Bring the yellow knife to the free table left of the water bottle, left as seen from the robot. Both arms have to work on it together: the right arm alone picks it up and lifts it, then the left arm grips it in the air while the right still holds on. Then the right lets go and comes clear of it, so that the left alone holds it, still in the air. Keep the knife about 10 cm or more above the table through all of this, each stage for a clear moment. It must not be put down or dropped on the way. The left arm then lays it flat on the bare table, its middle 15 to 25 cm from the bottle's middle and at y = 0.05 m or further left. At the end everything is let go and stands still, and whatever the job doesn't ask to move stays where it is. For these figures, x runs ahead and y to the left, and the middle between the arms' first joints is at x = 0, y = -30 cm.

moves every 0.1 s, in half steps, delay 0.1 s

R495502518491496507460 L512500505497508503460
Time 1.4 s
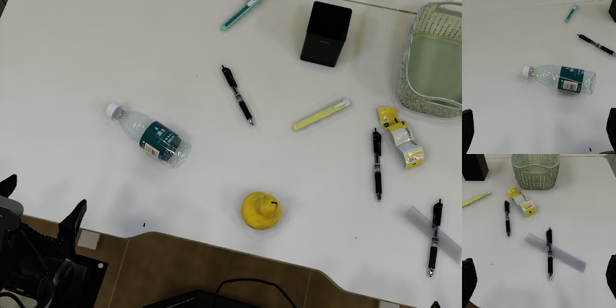C572 R583674254517552584598500480100 L437675295525554580595504468100

R488504539485490513460 L525502507491516507460
R478506562476488519460 L539502514489526512460
R472502577474488524479 L551498519487534512478
R478498560483492519493 L540492516491528507491
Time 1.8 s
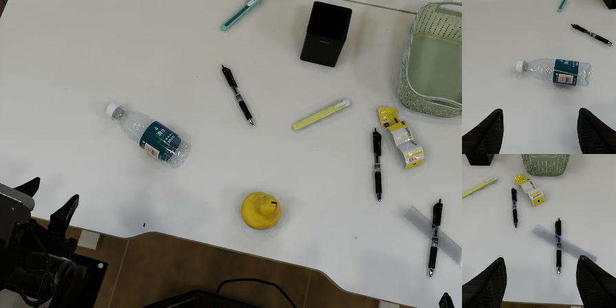C572 R581677260509563578599505485049 L440677297528560575592507460051

R474500563484494517500 L540490516491528507500
R470504571480496516500 L545490519491528507500
R470504571479498514500 L545490519492528508500
R471506575480504512500 L547490520491530507500
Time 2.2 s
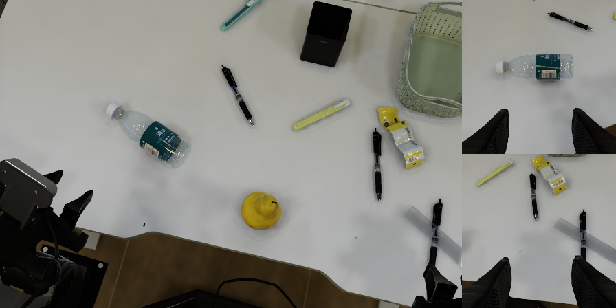C572 R575678271496575566598515488045 L447677299536568564582509444046

R472508579482506509500 L548490522491530507500
R467510582482506509500 L548492524491530505500
R465514583481510507500 L550492523491532505500
R465516583483512505500 L552492523493532504500
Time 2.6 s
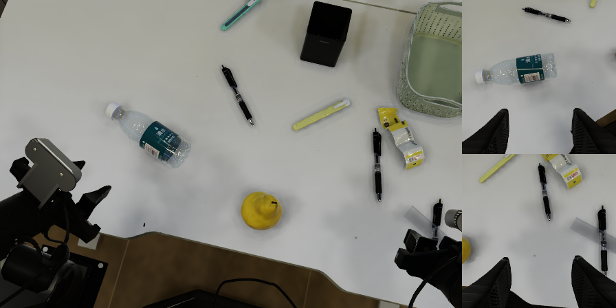C572 R570680281495582557597518483045 L453677302541574554573509432046

R465518583483514505500 L553492525493534504500
R477512558488510503500 L536492519496522501500
R477514558490512503500 L537492521496524501500
R472520564488514501500 L541494522494524502500
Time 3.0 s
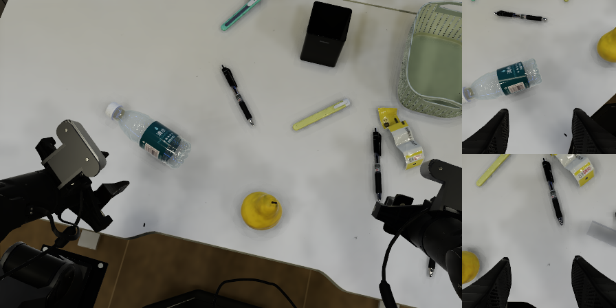C572 R565684293496588547595518474045 L460677305547578542560507420046

R465524576485520500500 L547496526494530502500
R477518557490514501500 L537494521496520501500
R478520554491518498500 L539496520498524499500
R475524559489520497500 L542496523496526499500
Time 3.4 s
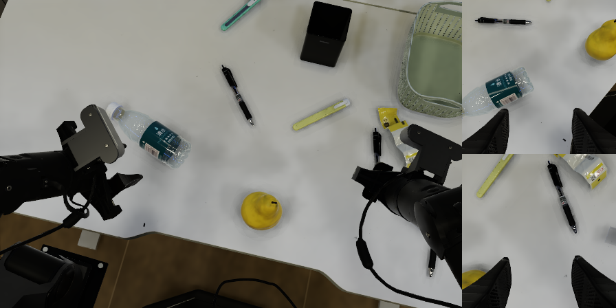C572 R560688303499591541592518464045 L465678307549580533550505413046

R470528571487526497500 L549498528496532499500
R481522551491520496500 L539496520498522499500
R481524549493520496500 L539498520495522497500
R477528557493524496500 L543500521495526497500
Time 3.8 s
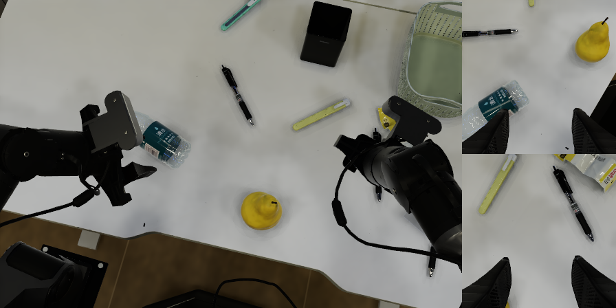C572 R555692314504593535586514452045 L471679311553582523536503407046

R472532568493528496500 L551500525495532497500
R481526549493522496500 L538500516497524497500
R482528547495522495500 L539500514497526497500
R479534552496524493500 L544504515495530495500
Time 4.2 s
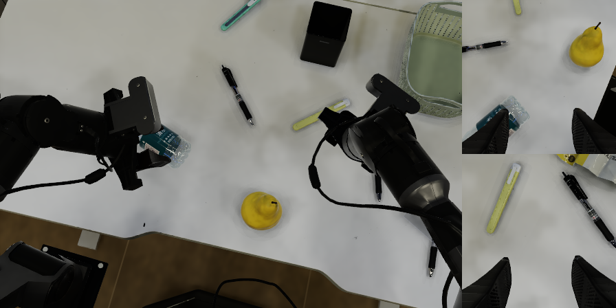C572 R551697324509595531579512440045 L477680315555582514523501403046

R472540562496530493500 L551504519495534495500
R481530543496522495500 L541502511496524495500
R484536540498524494500 L541502511496526495500
R482542547500526492500 L544502515498528492500
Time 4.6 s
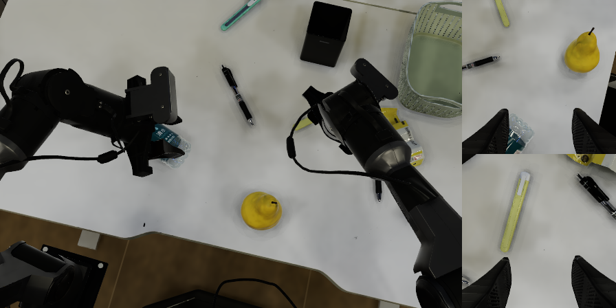C572 R546702332514595528571510430045 L482681319557582505510499401046

R479548552500528492500 L549504517497532490500
R486540537500522492500 L539502512498526492500
R490534530500520492500 L536502509498522492500
R491528527502518493500 L533500507498520492500
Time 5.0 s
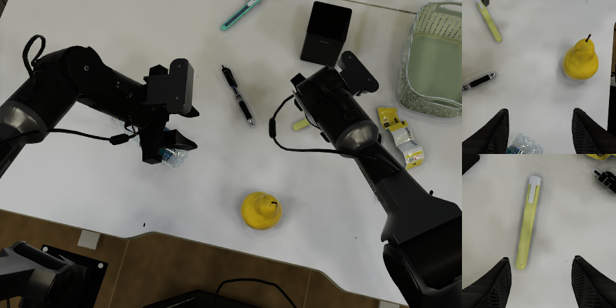C572 R542710340521594525560508420045 L488683323560580496495499400046

R491526526502516493500 L531500506498518492500
R493524521502512493500 L526500505498516492500
R496520516500510494500 L523500502496514495500
R497516513501508496500 L521498500496512495500
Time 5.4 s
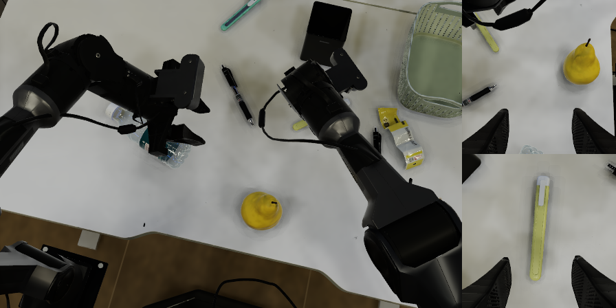C572 R541714344524594525554508416045 L491684324561579492488499401046

R499514511501508496500 L520498498496510495500
R498512509501508496500 L518498499496510495500
R498512509500508494500 L518498499496510495500
R498512509500506494500 L518498499498510494500
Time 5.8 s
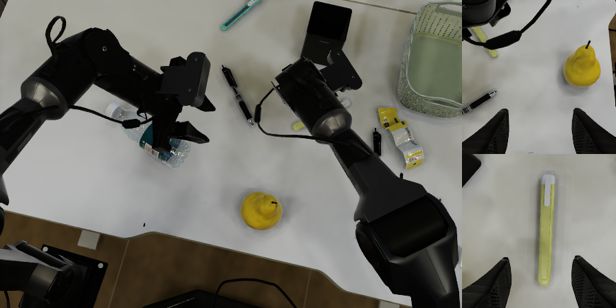C572 R540717346526593525550509414045 L493684325562578490484499401046

R500508506500504494500 L516496498498508494500
R502504501 L513496496497506497500
R504502499 L511494495497504497500
R504500499 L509496493
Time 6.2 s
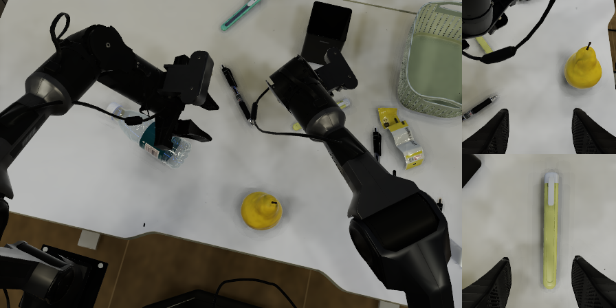C572 R539718347527593524548508413045 L494684326562578488482500402046

R504500499 L509496493
R504500499 L509496493
L507496496
L505498496
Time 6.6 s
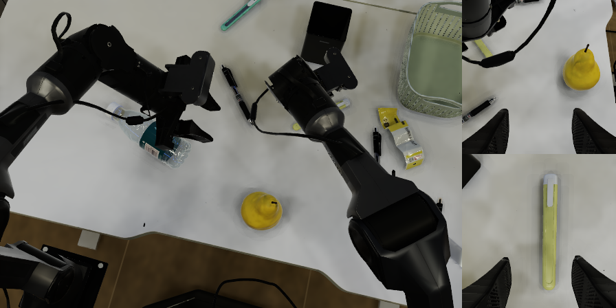C572 R539718347528593524549508413045 L495684325563577487481499402046

hold
hold
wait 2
R496516495498502499491
R493532490495504497491
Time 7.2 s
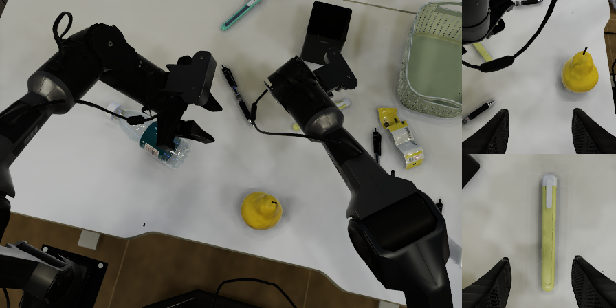C572 R539718347529593524548507413043 L495684325563577486480499402046

R492546488493504496495
R495548489493504496500
R496542493493504496500
R499528496495504497500
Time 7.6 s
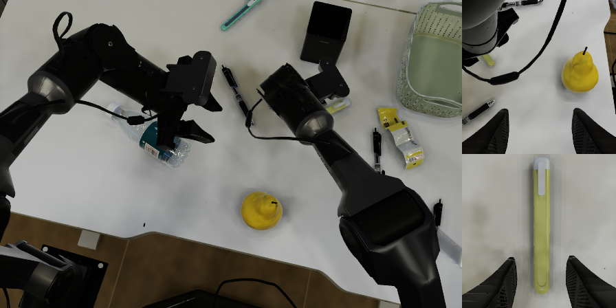C572 R538726345532593520547503412036 L495684325563577486480499402046

R499522498
R499518498
R498518501
R498518501
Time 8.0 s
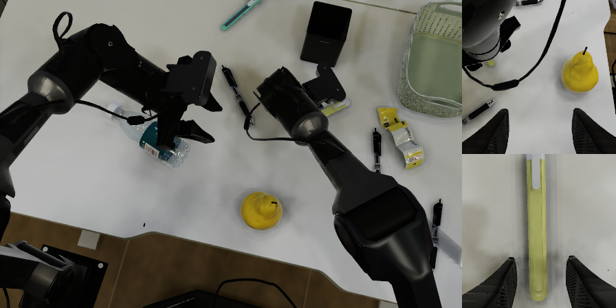C572 R538730344534593517545500411036 L495684325563577486480499402046

R498520501
R498520501
R498518501
R498514501
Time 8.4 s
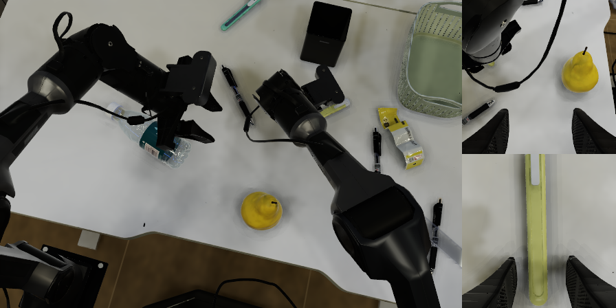C572 R538732344533593517545501411036 L495684325563577486480499402046

R498510501
R498508501
R498508501
R498508501
R499508498
R499508498
R501508498
R499506498
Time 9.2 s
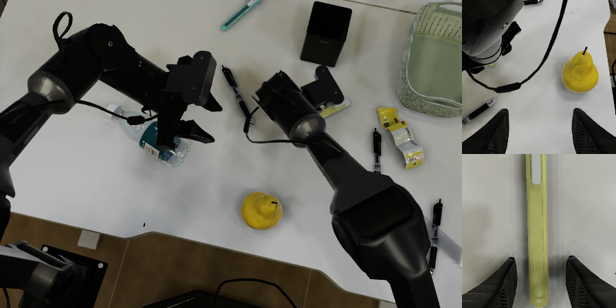C572 R538732344534592518545501411036 L495684325563577486480499402046

R501506498
R501502498498500501489
R501498498498500501489
R503498495496500501470
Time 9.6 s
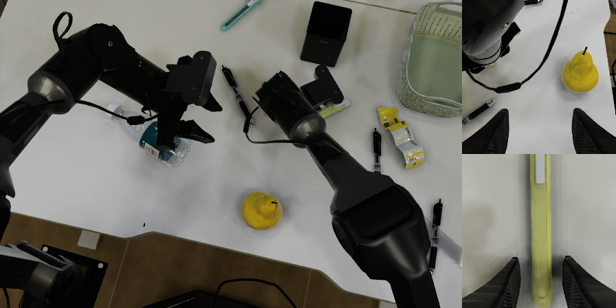C572 R538732345533592520546503411026 L495684325563577486480499402046

R504500493496502499474
R504500493496502499486
R502500493496502499486
R504500493496502499486
R502472493498494499490
R498444494498486499490
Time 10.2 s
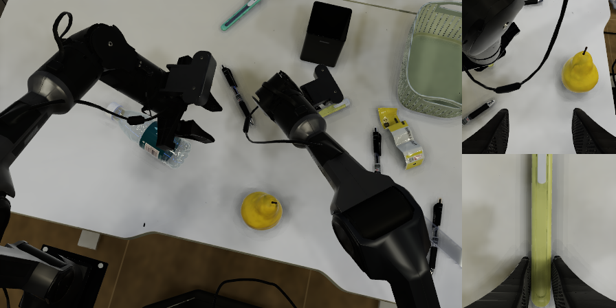C572 R538732345533593519547502412014 L495684325563577486480499402046

R495414495500474500490
R490388501506468500490
R488376501508460500490
R487374497508456498490
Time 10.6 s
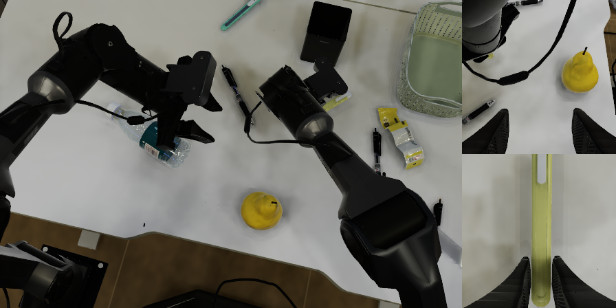C572 R538720344530593523560501420014 L495684325563577486480499402046

R485384492507450496490
R487392489505448496490
R484410488504448499490
R480424489502448501490
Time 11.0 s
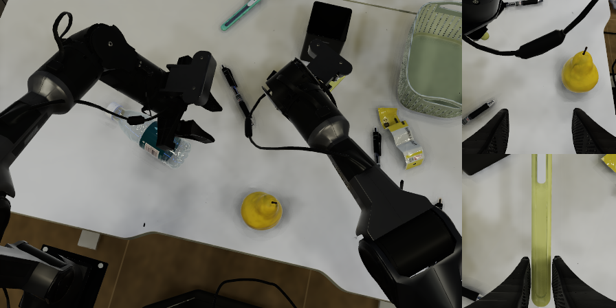C572 R536704342525592530579499439014 L495684325563577486480499402046

R478440488501448502490
R474448491501446504490
R473456493503446503490
R474462495504446505490
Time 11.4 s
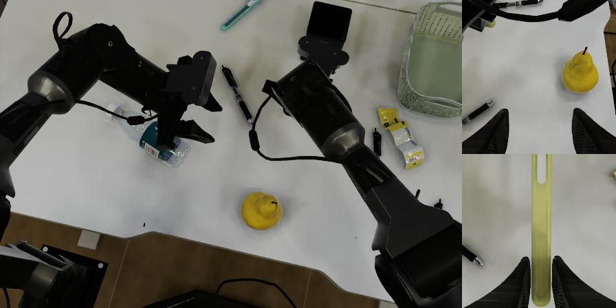C572 R534699338517594531592497461014 L495684325563577486480499402046

R474466497504448505490
R474468497504448505490
R477468498506448507490
R479466500508448506490
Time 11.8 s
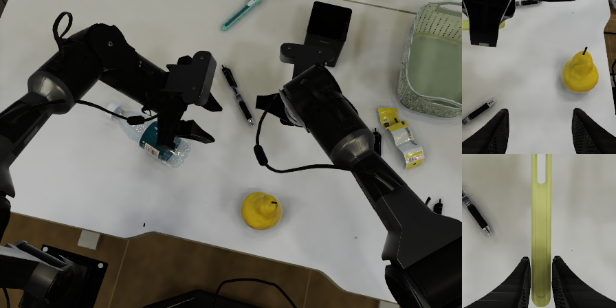C572 R530698335505595531600497493014 L495684325563577486480499402046

R479468500508450506490
R479468498510450506490
R481468497510450506490
R481470497510450506490
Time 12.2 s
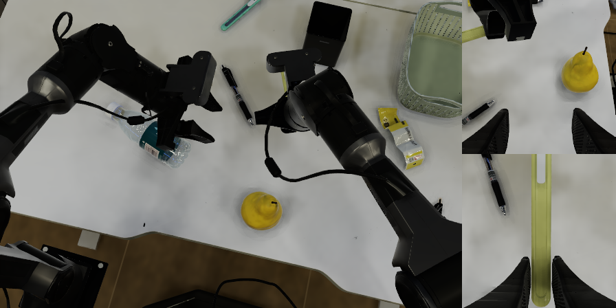C572 R527697333496595529598499519014 L495684325563577486480499402046

R481470497510450506490
R480472495510450506490
R479472493510450506490
R479474493510450506490
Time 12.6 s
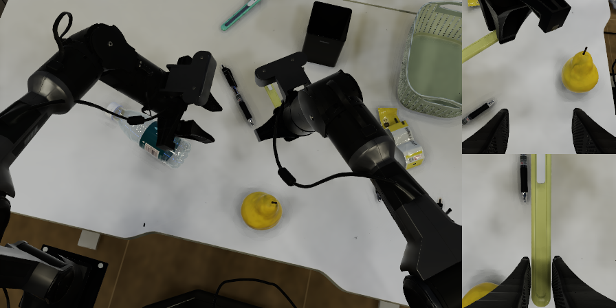C572 R525697330486596526589500546014 L495684325563577486480499402046

R481474493510450506490
R483476492510452506490
R485476490510452506490
R484478488510450506490
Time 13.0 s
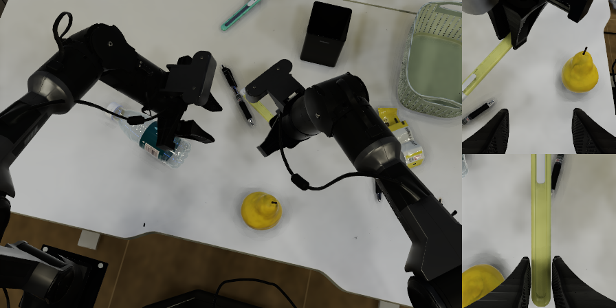C572 R521697327477595520570502572014 L495684325563577486480499402046

R485478485508450506490
R487480483507450504490
R489480482507454504490
R489482484507460504490
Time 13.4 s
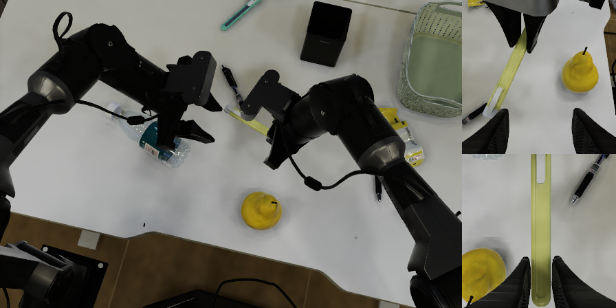C572 R519697323471595513546502589014 L495684325563577486480499402046

R492482488505466505490
R493482490505468505490
R493484491505470505490
R493486491506468507490
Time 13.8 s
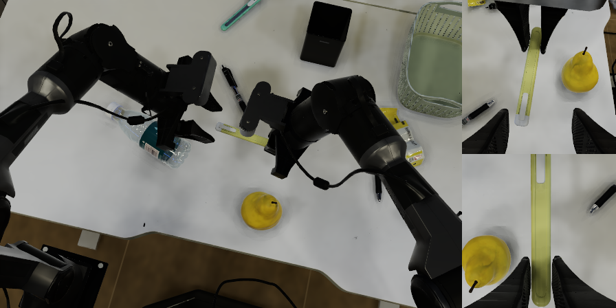C572 R518697320468594507530503595014 L495684325563577486480499402046

R495486497505478505490
R496486501505488505490
R499486504
R500486506
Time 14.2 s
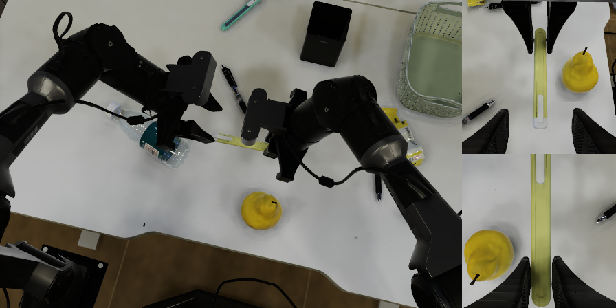C572 R517697319466594505518502598014 L495684325563577486480499402046

R500486506
R500486506
R500486506
R499488504
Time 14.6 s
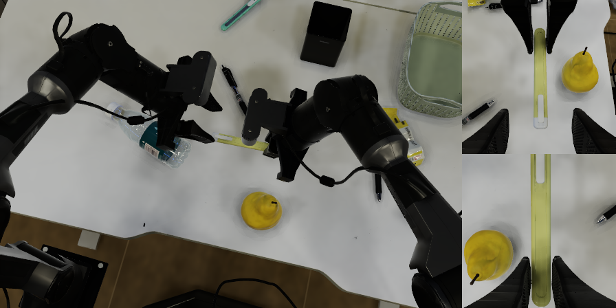C572 R517697319465594504518502598014 L495684325563577486480499402046

R499488504
R499490502
R499494502
R499496502
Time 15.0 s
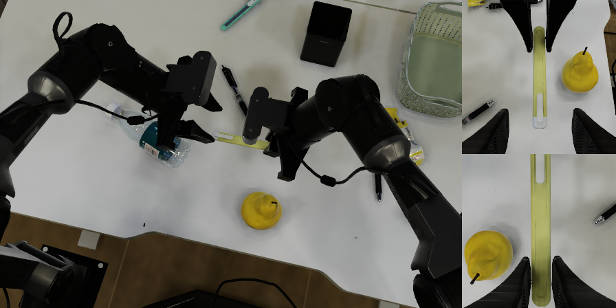C572 R517696319465593505518501598014 L495684325563577486480499402046

hold
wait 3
L512510499502500499491
L524522497502500499491
L528536496504500499495
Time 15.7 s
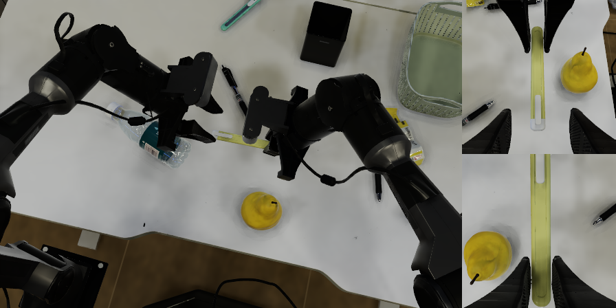C572 R517696320465593506518501598014 L497685324563577486479499402038

L525540499
L519538501506498498500
L513526503
L509522502
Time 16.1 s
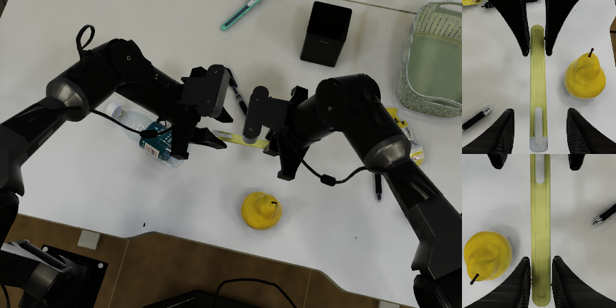C572 R517696320465593506518501598014 L500691324563577487480501402037

L505520503
L504520501
L502518501
L502518501
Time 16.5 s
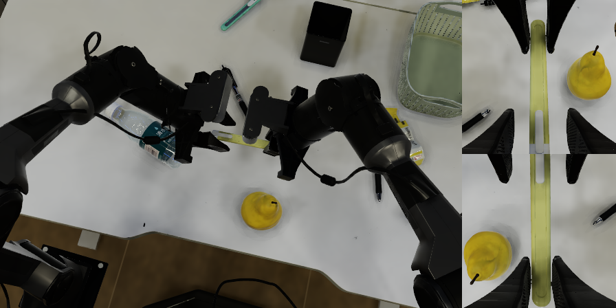C572 R517696320465593506518501598014 L501694324563577488480502402037

L502520501
L501516502
L501510502
L501504502
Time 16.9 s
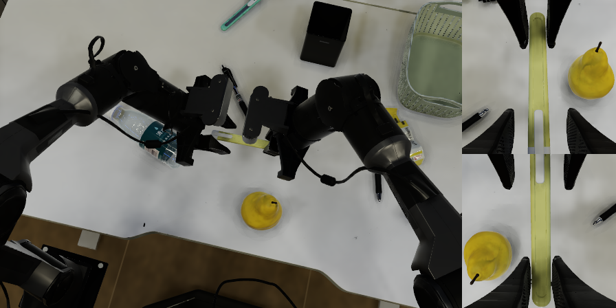C572 R517696320465593506518501598014 L501696324563576488480502402037

hold
hold
hold
hold
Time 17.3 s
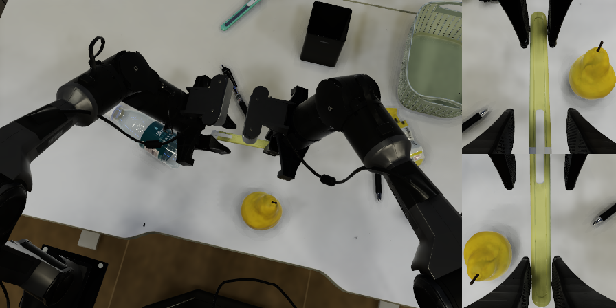C572 R517696320465593506518501598014 L501697324563576489480502402037

L500500500500500500463
L500500500500500500463
L500500500500500500478
L500500500500500500486
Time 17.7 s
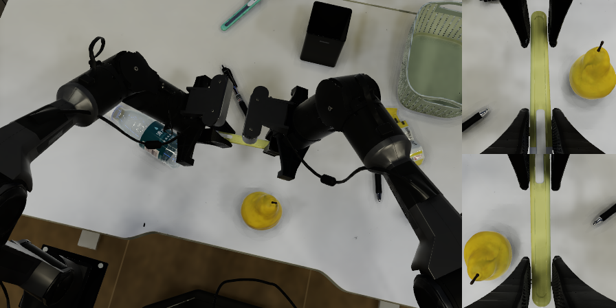C572 R517696320465593506518501598014 L501697324563576489480502402015

L500500500500500500486
L500500500500500500486
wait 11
R500500500500500500531
R500500500500500500531
R500500500500500500523
R500500500500500500505
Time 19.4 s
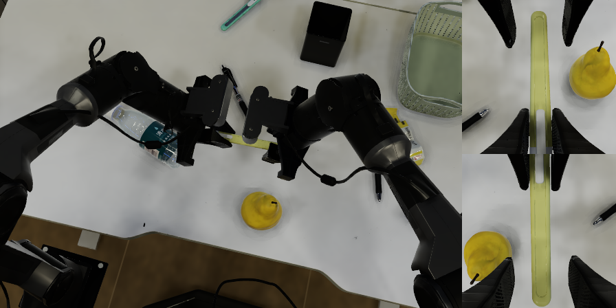C572 R517696320465593506518501598042 L501697324563576489480502402015

hold
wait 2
R512482499501504504500
R522466498503508510500
R542442494502512516500
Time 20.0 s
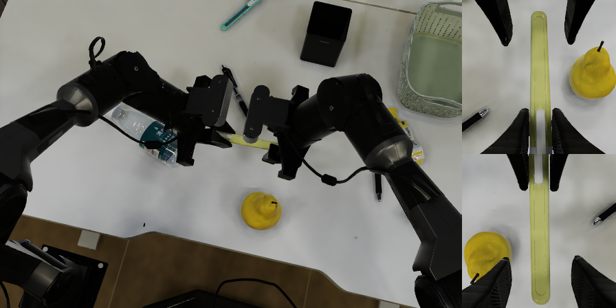C572 R518693320463592508520500598044 L501697324563576489480502402015

R556428491502516520500
R562422484505518524500
R560420479505518524500
R539450483502512516500
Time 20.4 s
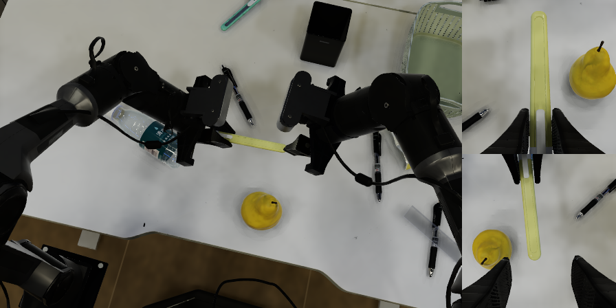C572 R528679319452586516530499595044 L501697324563576489480502402015

R518480489498506509500
R506502492
R502510493
R503510497
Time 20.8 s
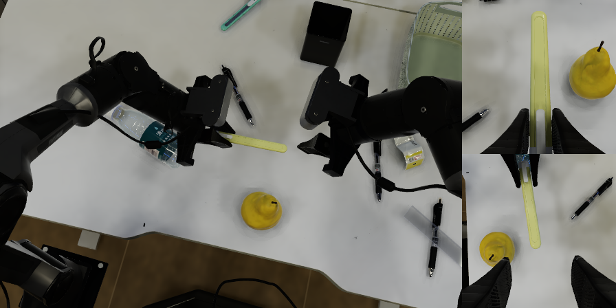C572 R530675318449584517532500595044 L501697324563576489480502402015

R503510495
R501508498
R501506498
hold
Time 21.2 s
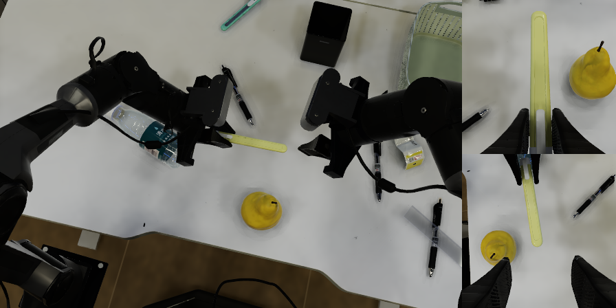C572 R530676317449585517532501595044 L501697324563576489480502402015

hold
hold
hold
L486498508500490500490
L473496514498478501490
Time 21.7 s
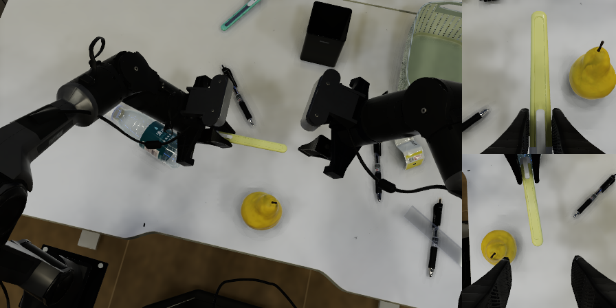C572 R530676317449585516532501595044 L501697324563577489480502402015

L457492523499464502490
L449486531498454501490
L439484534500450500490
L433484534500448500490
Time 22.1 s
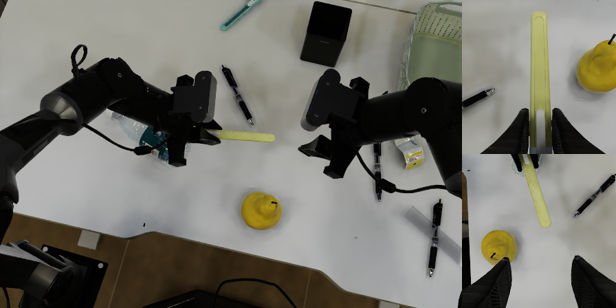C572 R530676317449585516532501595044 L493696326563577500500500400015

L428484531501446502490
L425484529501444502490
L421486529501446502490
L419488529502446501490
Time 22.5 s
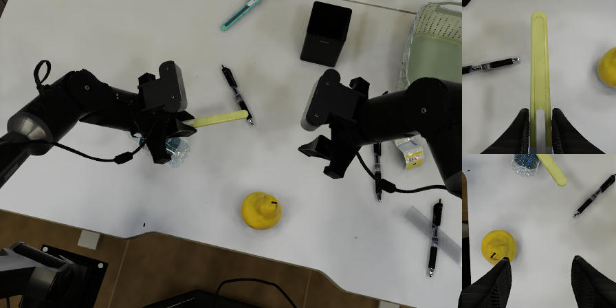C572 R530676317449585516532501595044 L482694330560578517529499404015

L418490527503446503490
L418490525503446503490
L418492525502446501490
L418494525502446501490
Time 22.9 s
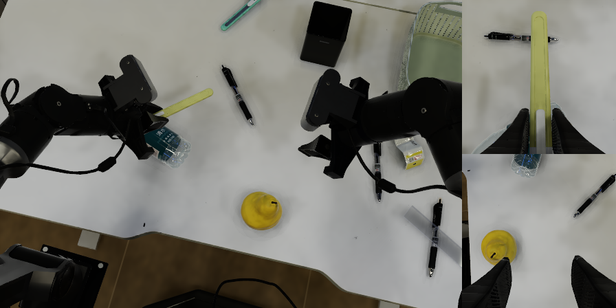C572 R530676317449585516532501595044 L471694333553579532552500415015

L417496523502446501490
L415496524502446501490
L413498523504444501490
L411500523507444502490
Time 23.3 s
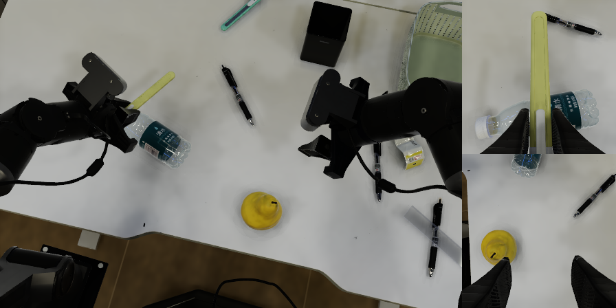C572 R530676317449585516532501595044 L459694335541579545574500433015

L409500524509446504490
L407498524512446505490
L405504525514448504490
L403508525514446504490
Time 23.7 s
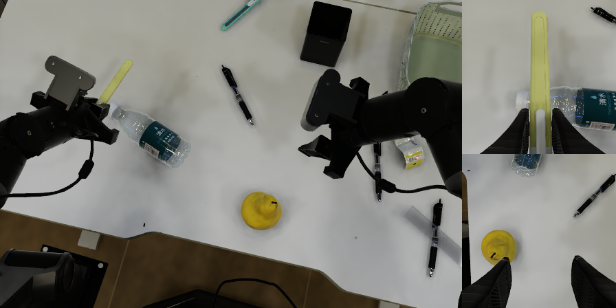C572 R530676317449585516532501595044 L443696338522578558592503461015

L433504519511464503490
L436512518509464504490
L433526519507464504490
L436526518507466502490
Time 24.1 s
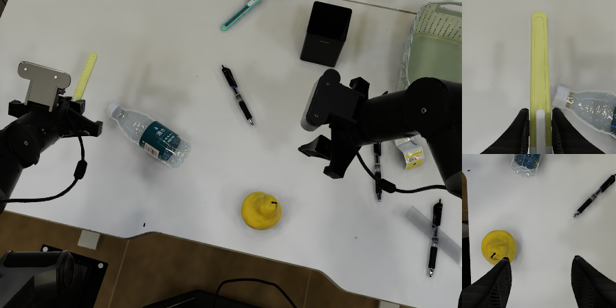C572 R530676317449585516532501595044 L433699341508576564598506481015

L440538515504468501490
L441550512502466499490
L441558511501464498490
L446564507501466496490
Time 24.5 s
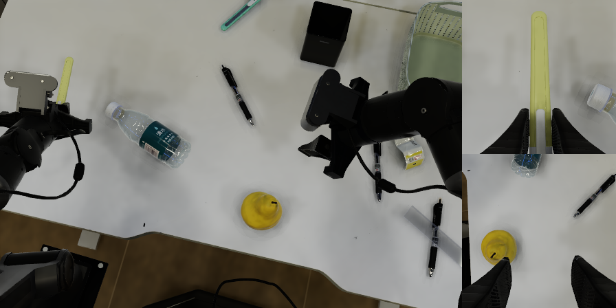C572 R530676317449585516532501595044 L424708341497577564600507497015

L449566504501470496490
L459560503501476496490
L470554504501484496490
L479546506501488496490
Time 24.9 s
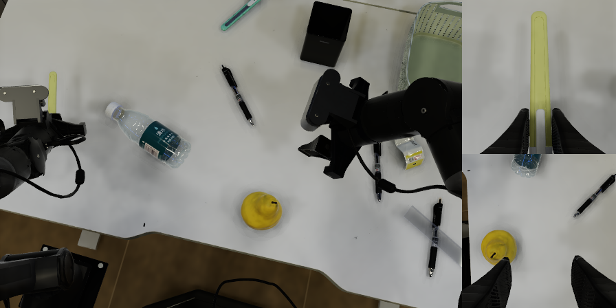C572 R530676317449585516532501595044 L418720341489579560599504512015

L481540505503490495490
L487526506503494497490
L489522505503494497490
L491520505
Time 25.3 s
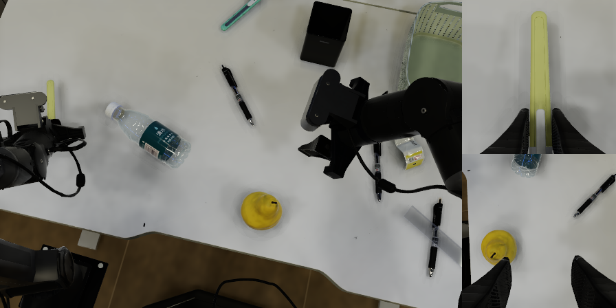C572 R530676317449585516532501595044 L416726341488580559599502517015

L493518504
L493516504502496499490
L493512504
L493512504501496498490
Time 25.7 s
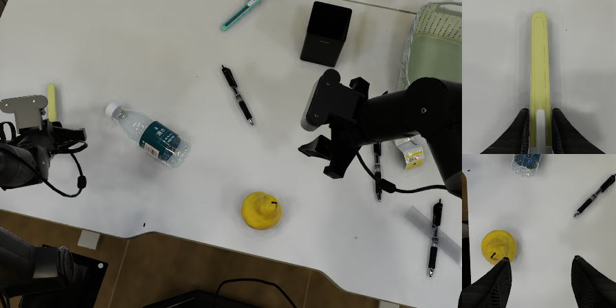C572 R530676317449585516532501595044 L415730340488581558598502518015

L493512504
L493512504
L493506506
L495502504
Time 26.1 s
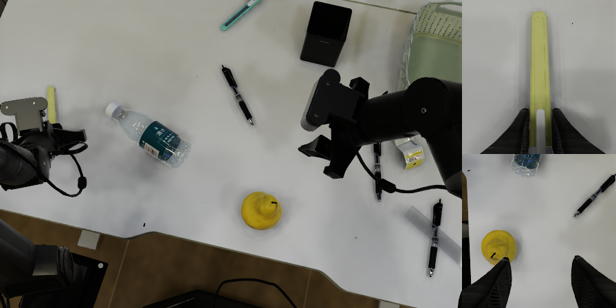C572 R530676317449585516532501595044 L415731341488581558598501519015

hold
hold
hold
L498500501501498498522
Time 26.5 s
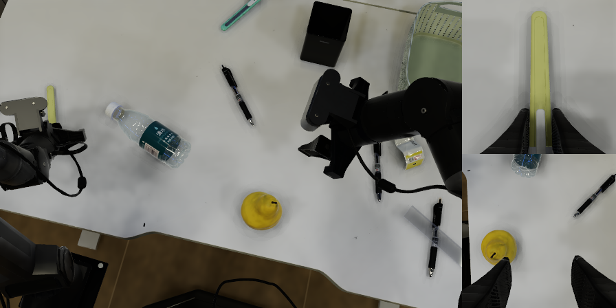C572 R530676317449585516532501595044 L414732341488580558598501519015

L498500501501498498522
L500500500500500500517
hold
hold
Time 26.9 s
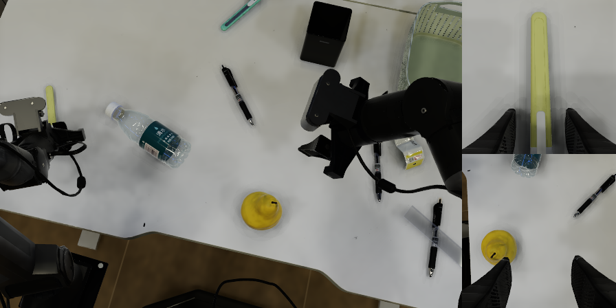C572 R530676317449585516532501595044 L414732341488580559598500520035

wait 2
L515488502500504494500
L530476504501508487500
L534446497498508486500
L531420493497508488500
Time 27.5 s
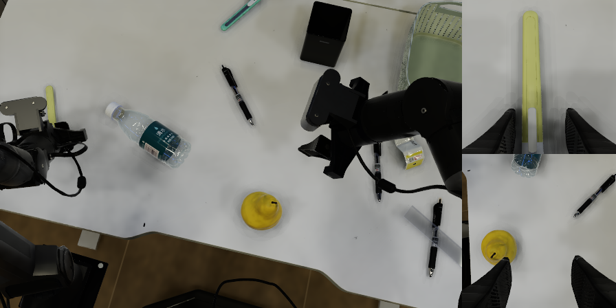C572 R530676317449585516532501595044 L417730340492581558598496518035

L495408491501498502500
L459408489503488518500
L459436495503490518500
L475462501503492510500
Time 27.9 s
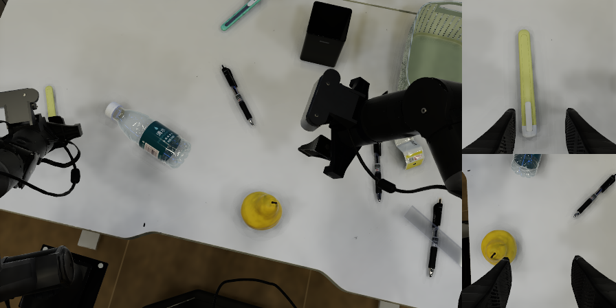C572 R530676317449585516532501595044 L417717338492581558598498517035

L489480505503496503500
L494484510
L495484512
L495484512
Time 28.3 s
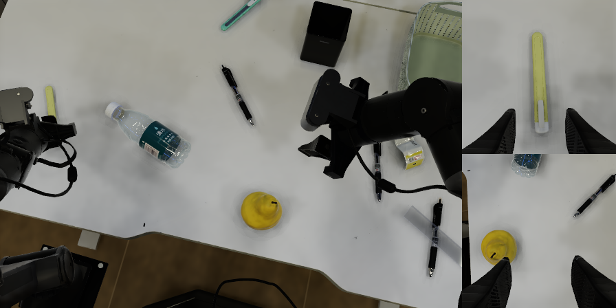C572 R530676317449585516532501595044 L415716337488581557598500520035

L496486509
L497492505
L498496501
hold
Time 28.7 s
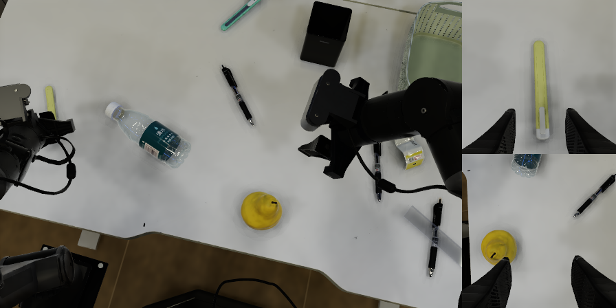C572 R530676317449585516532501595044 L415714338488580558598500520035

hold
hold
hold
hold
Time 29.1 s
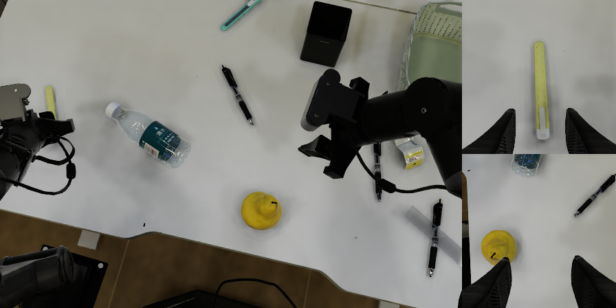C572 R530676317449585516532501595044 L415714338487580559598501520035

hold
hold
hold
hold
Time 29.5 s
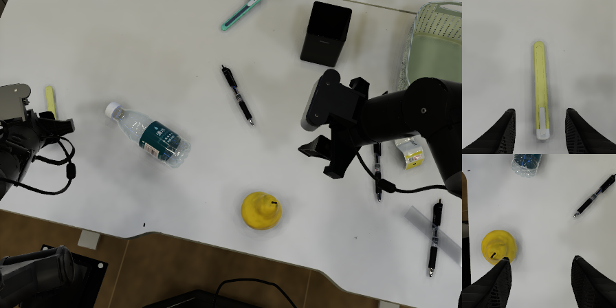C572 R530676317449585516532501595044 L415714338487580559598501520035

hold
hold
hold
hold
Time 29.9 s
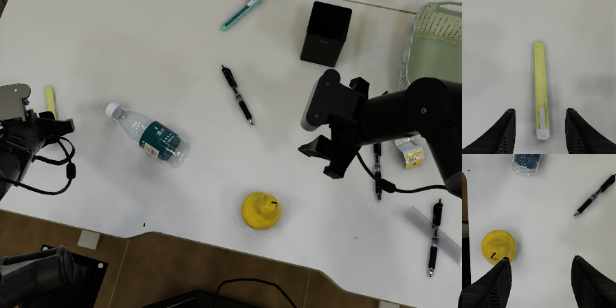C572 R530676317449585516532501595044 L415714338487580559598501520035

done
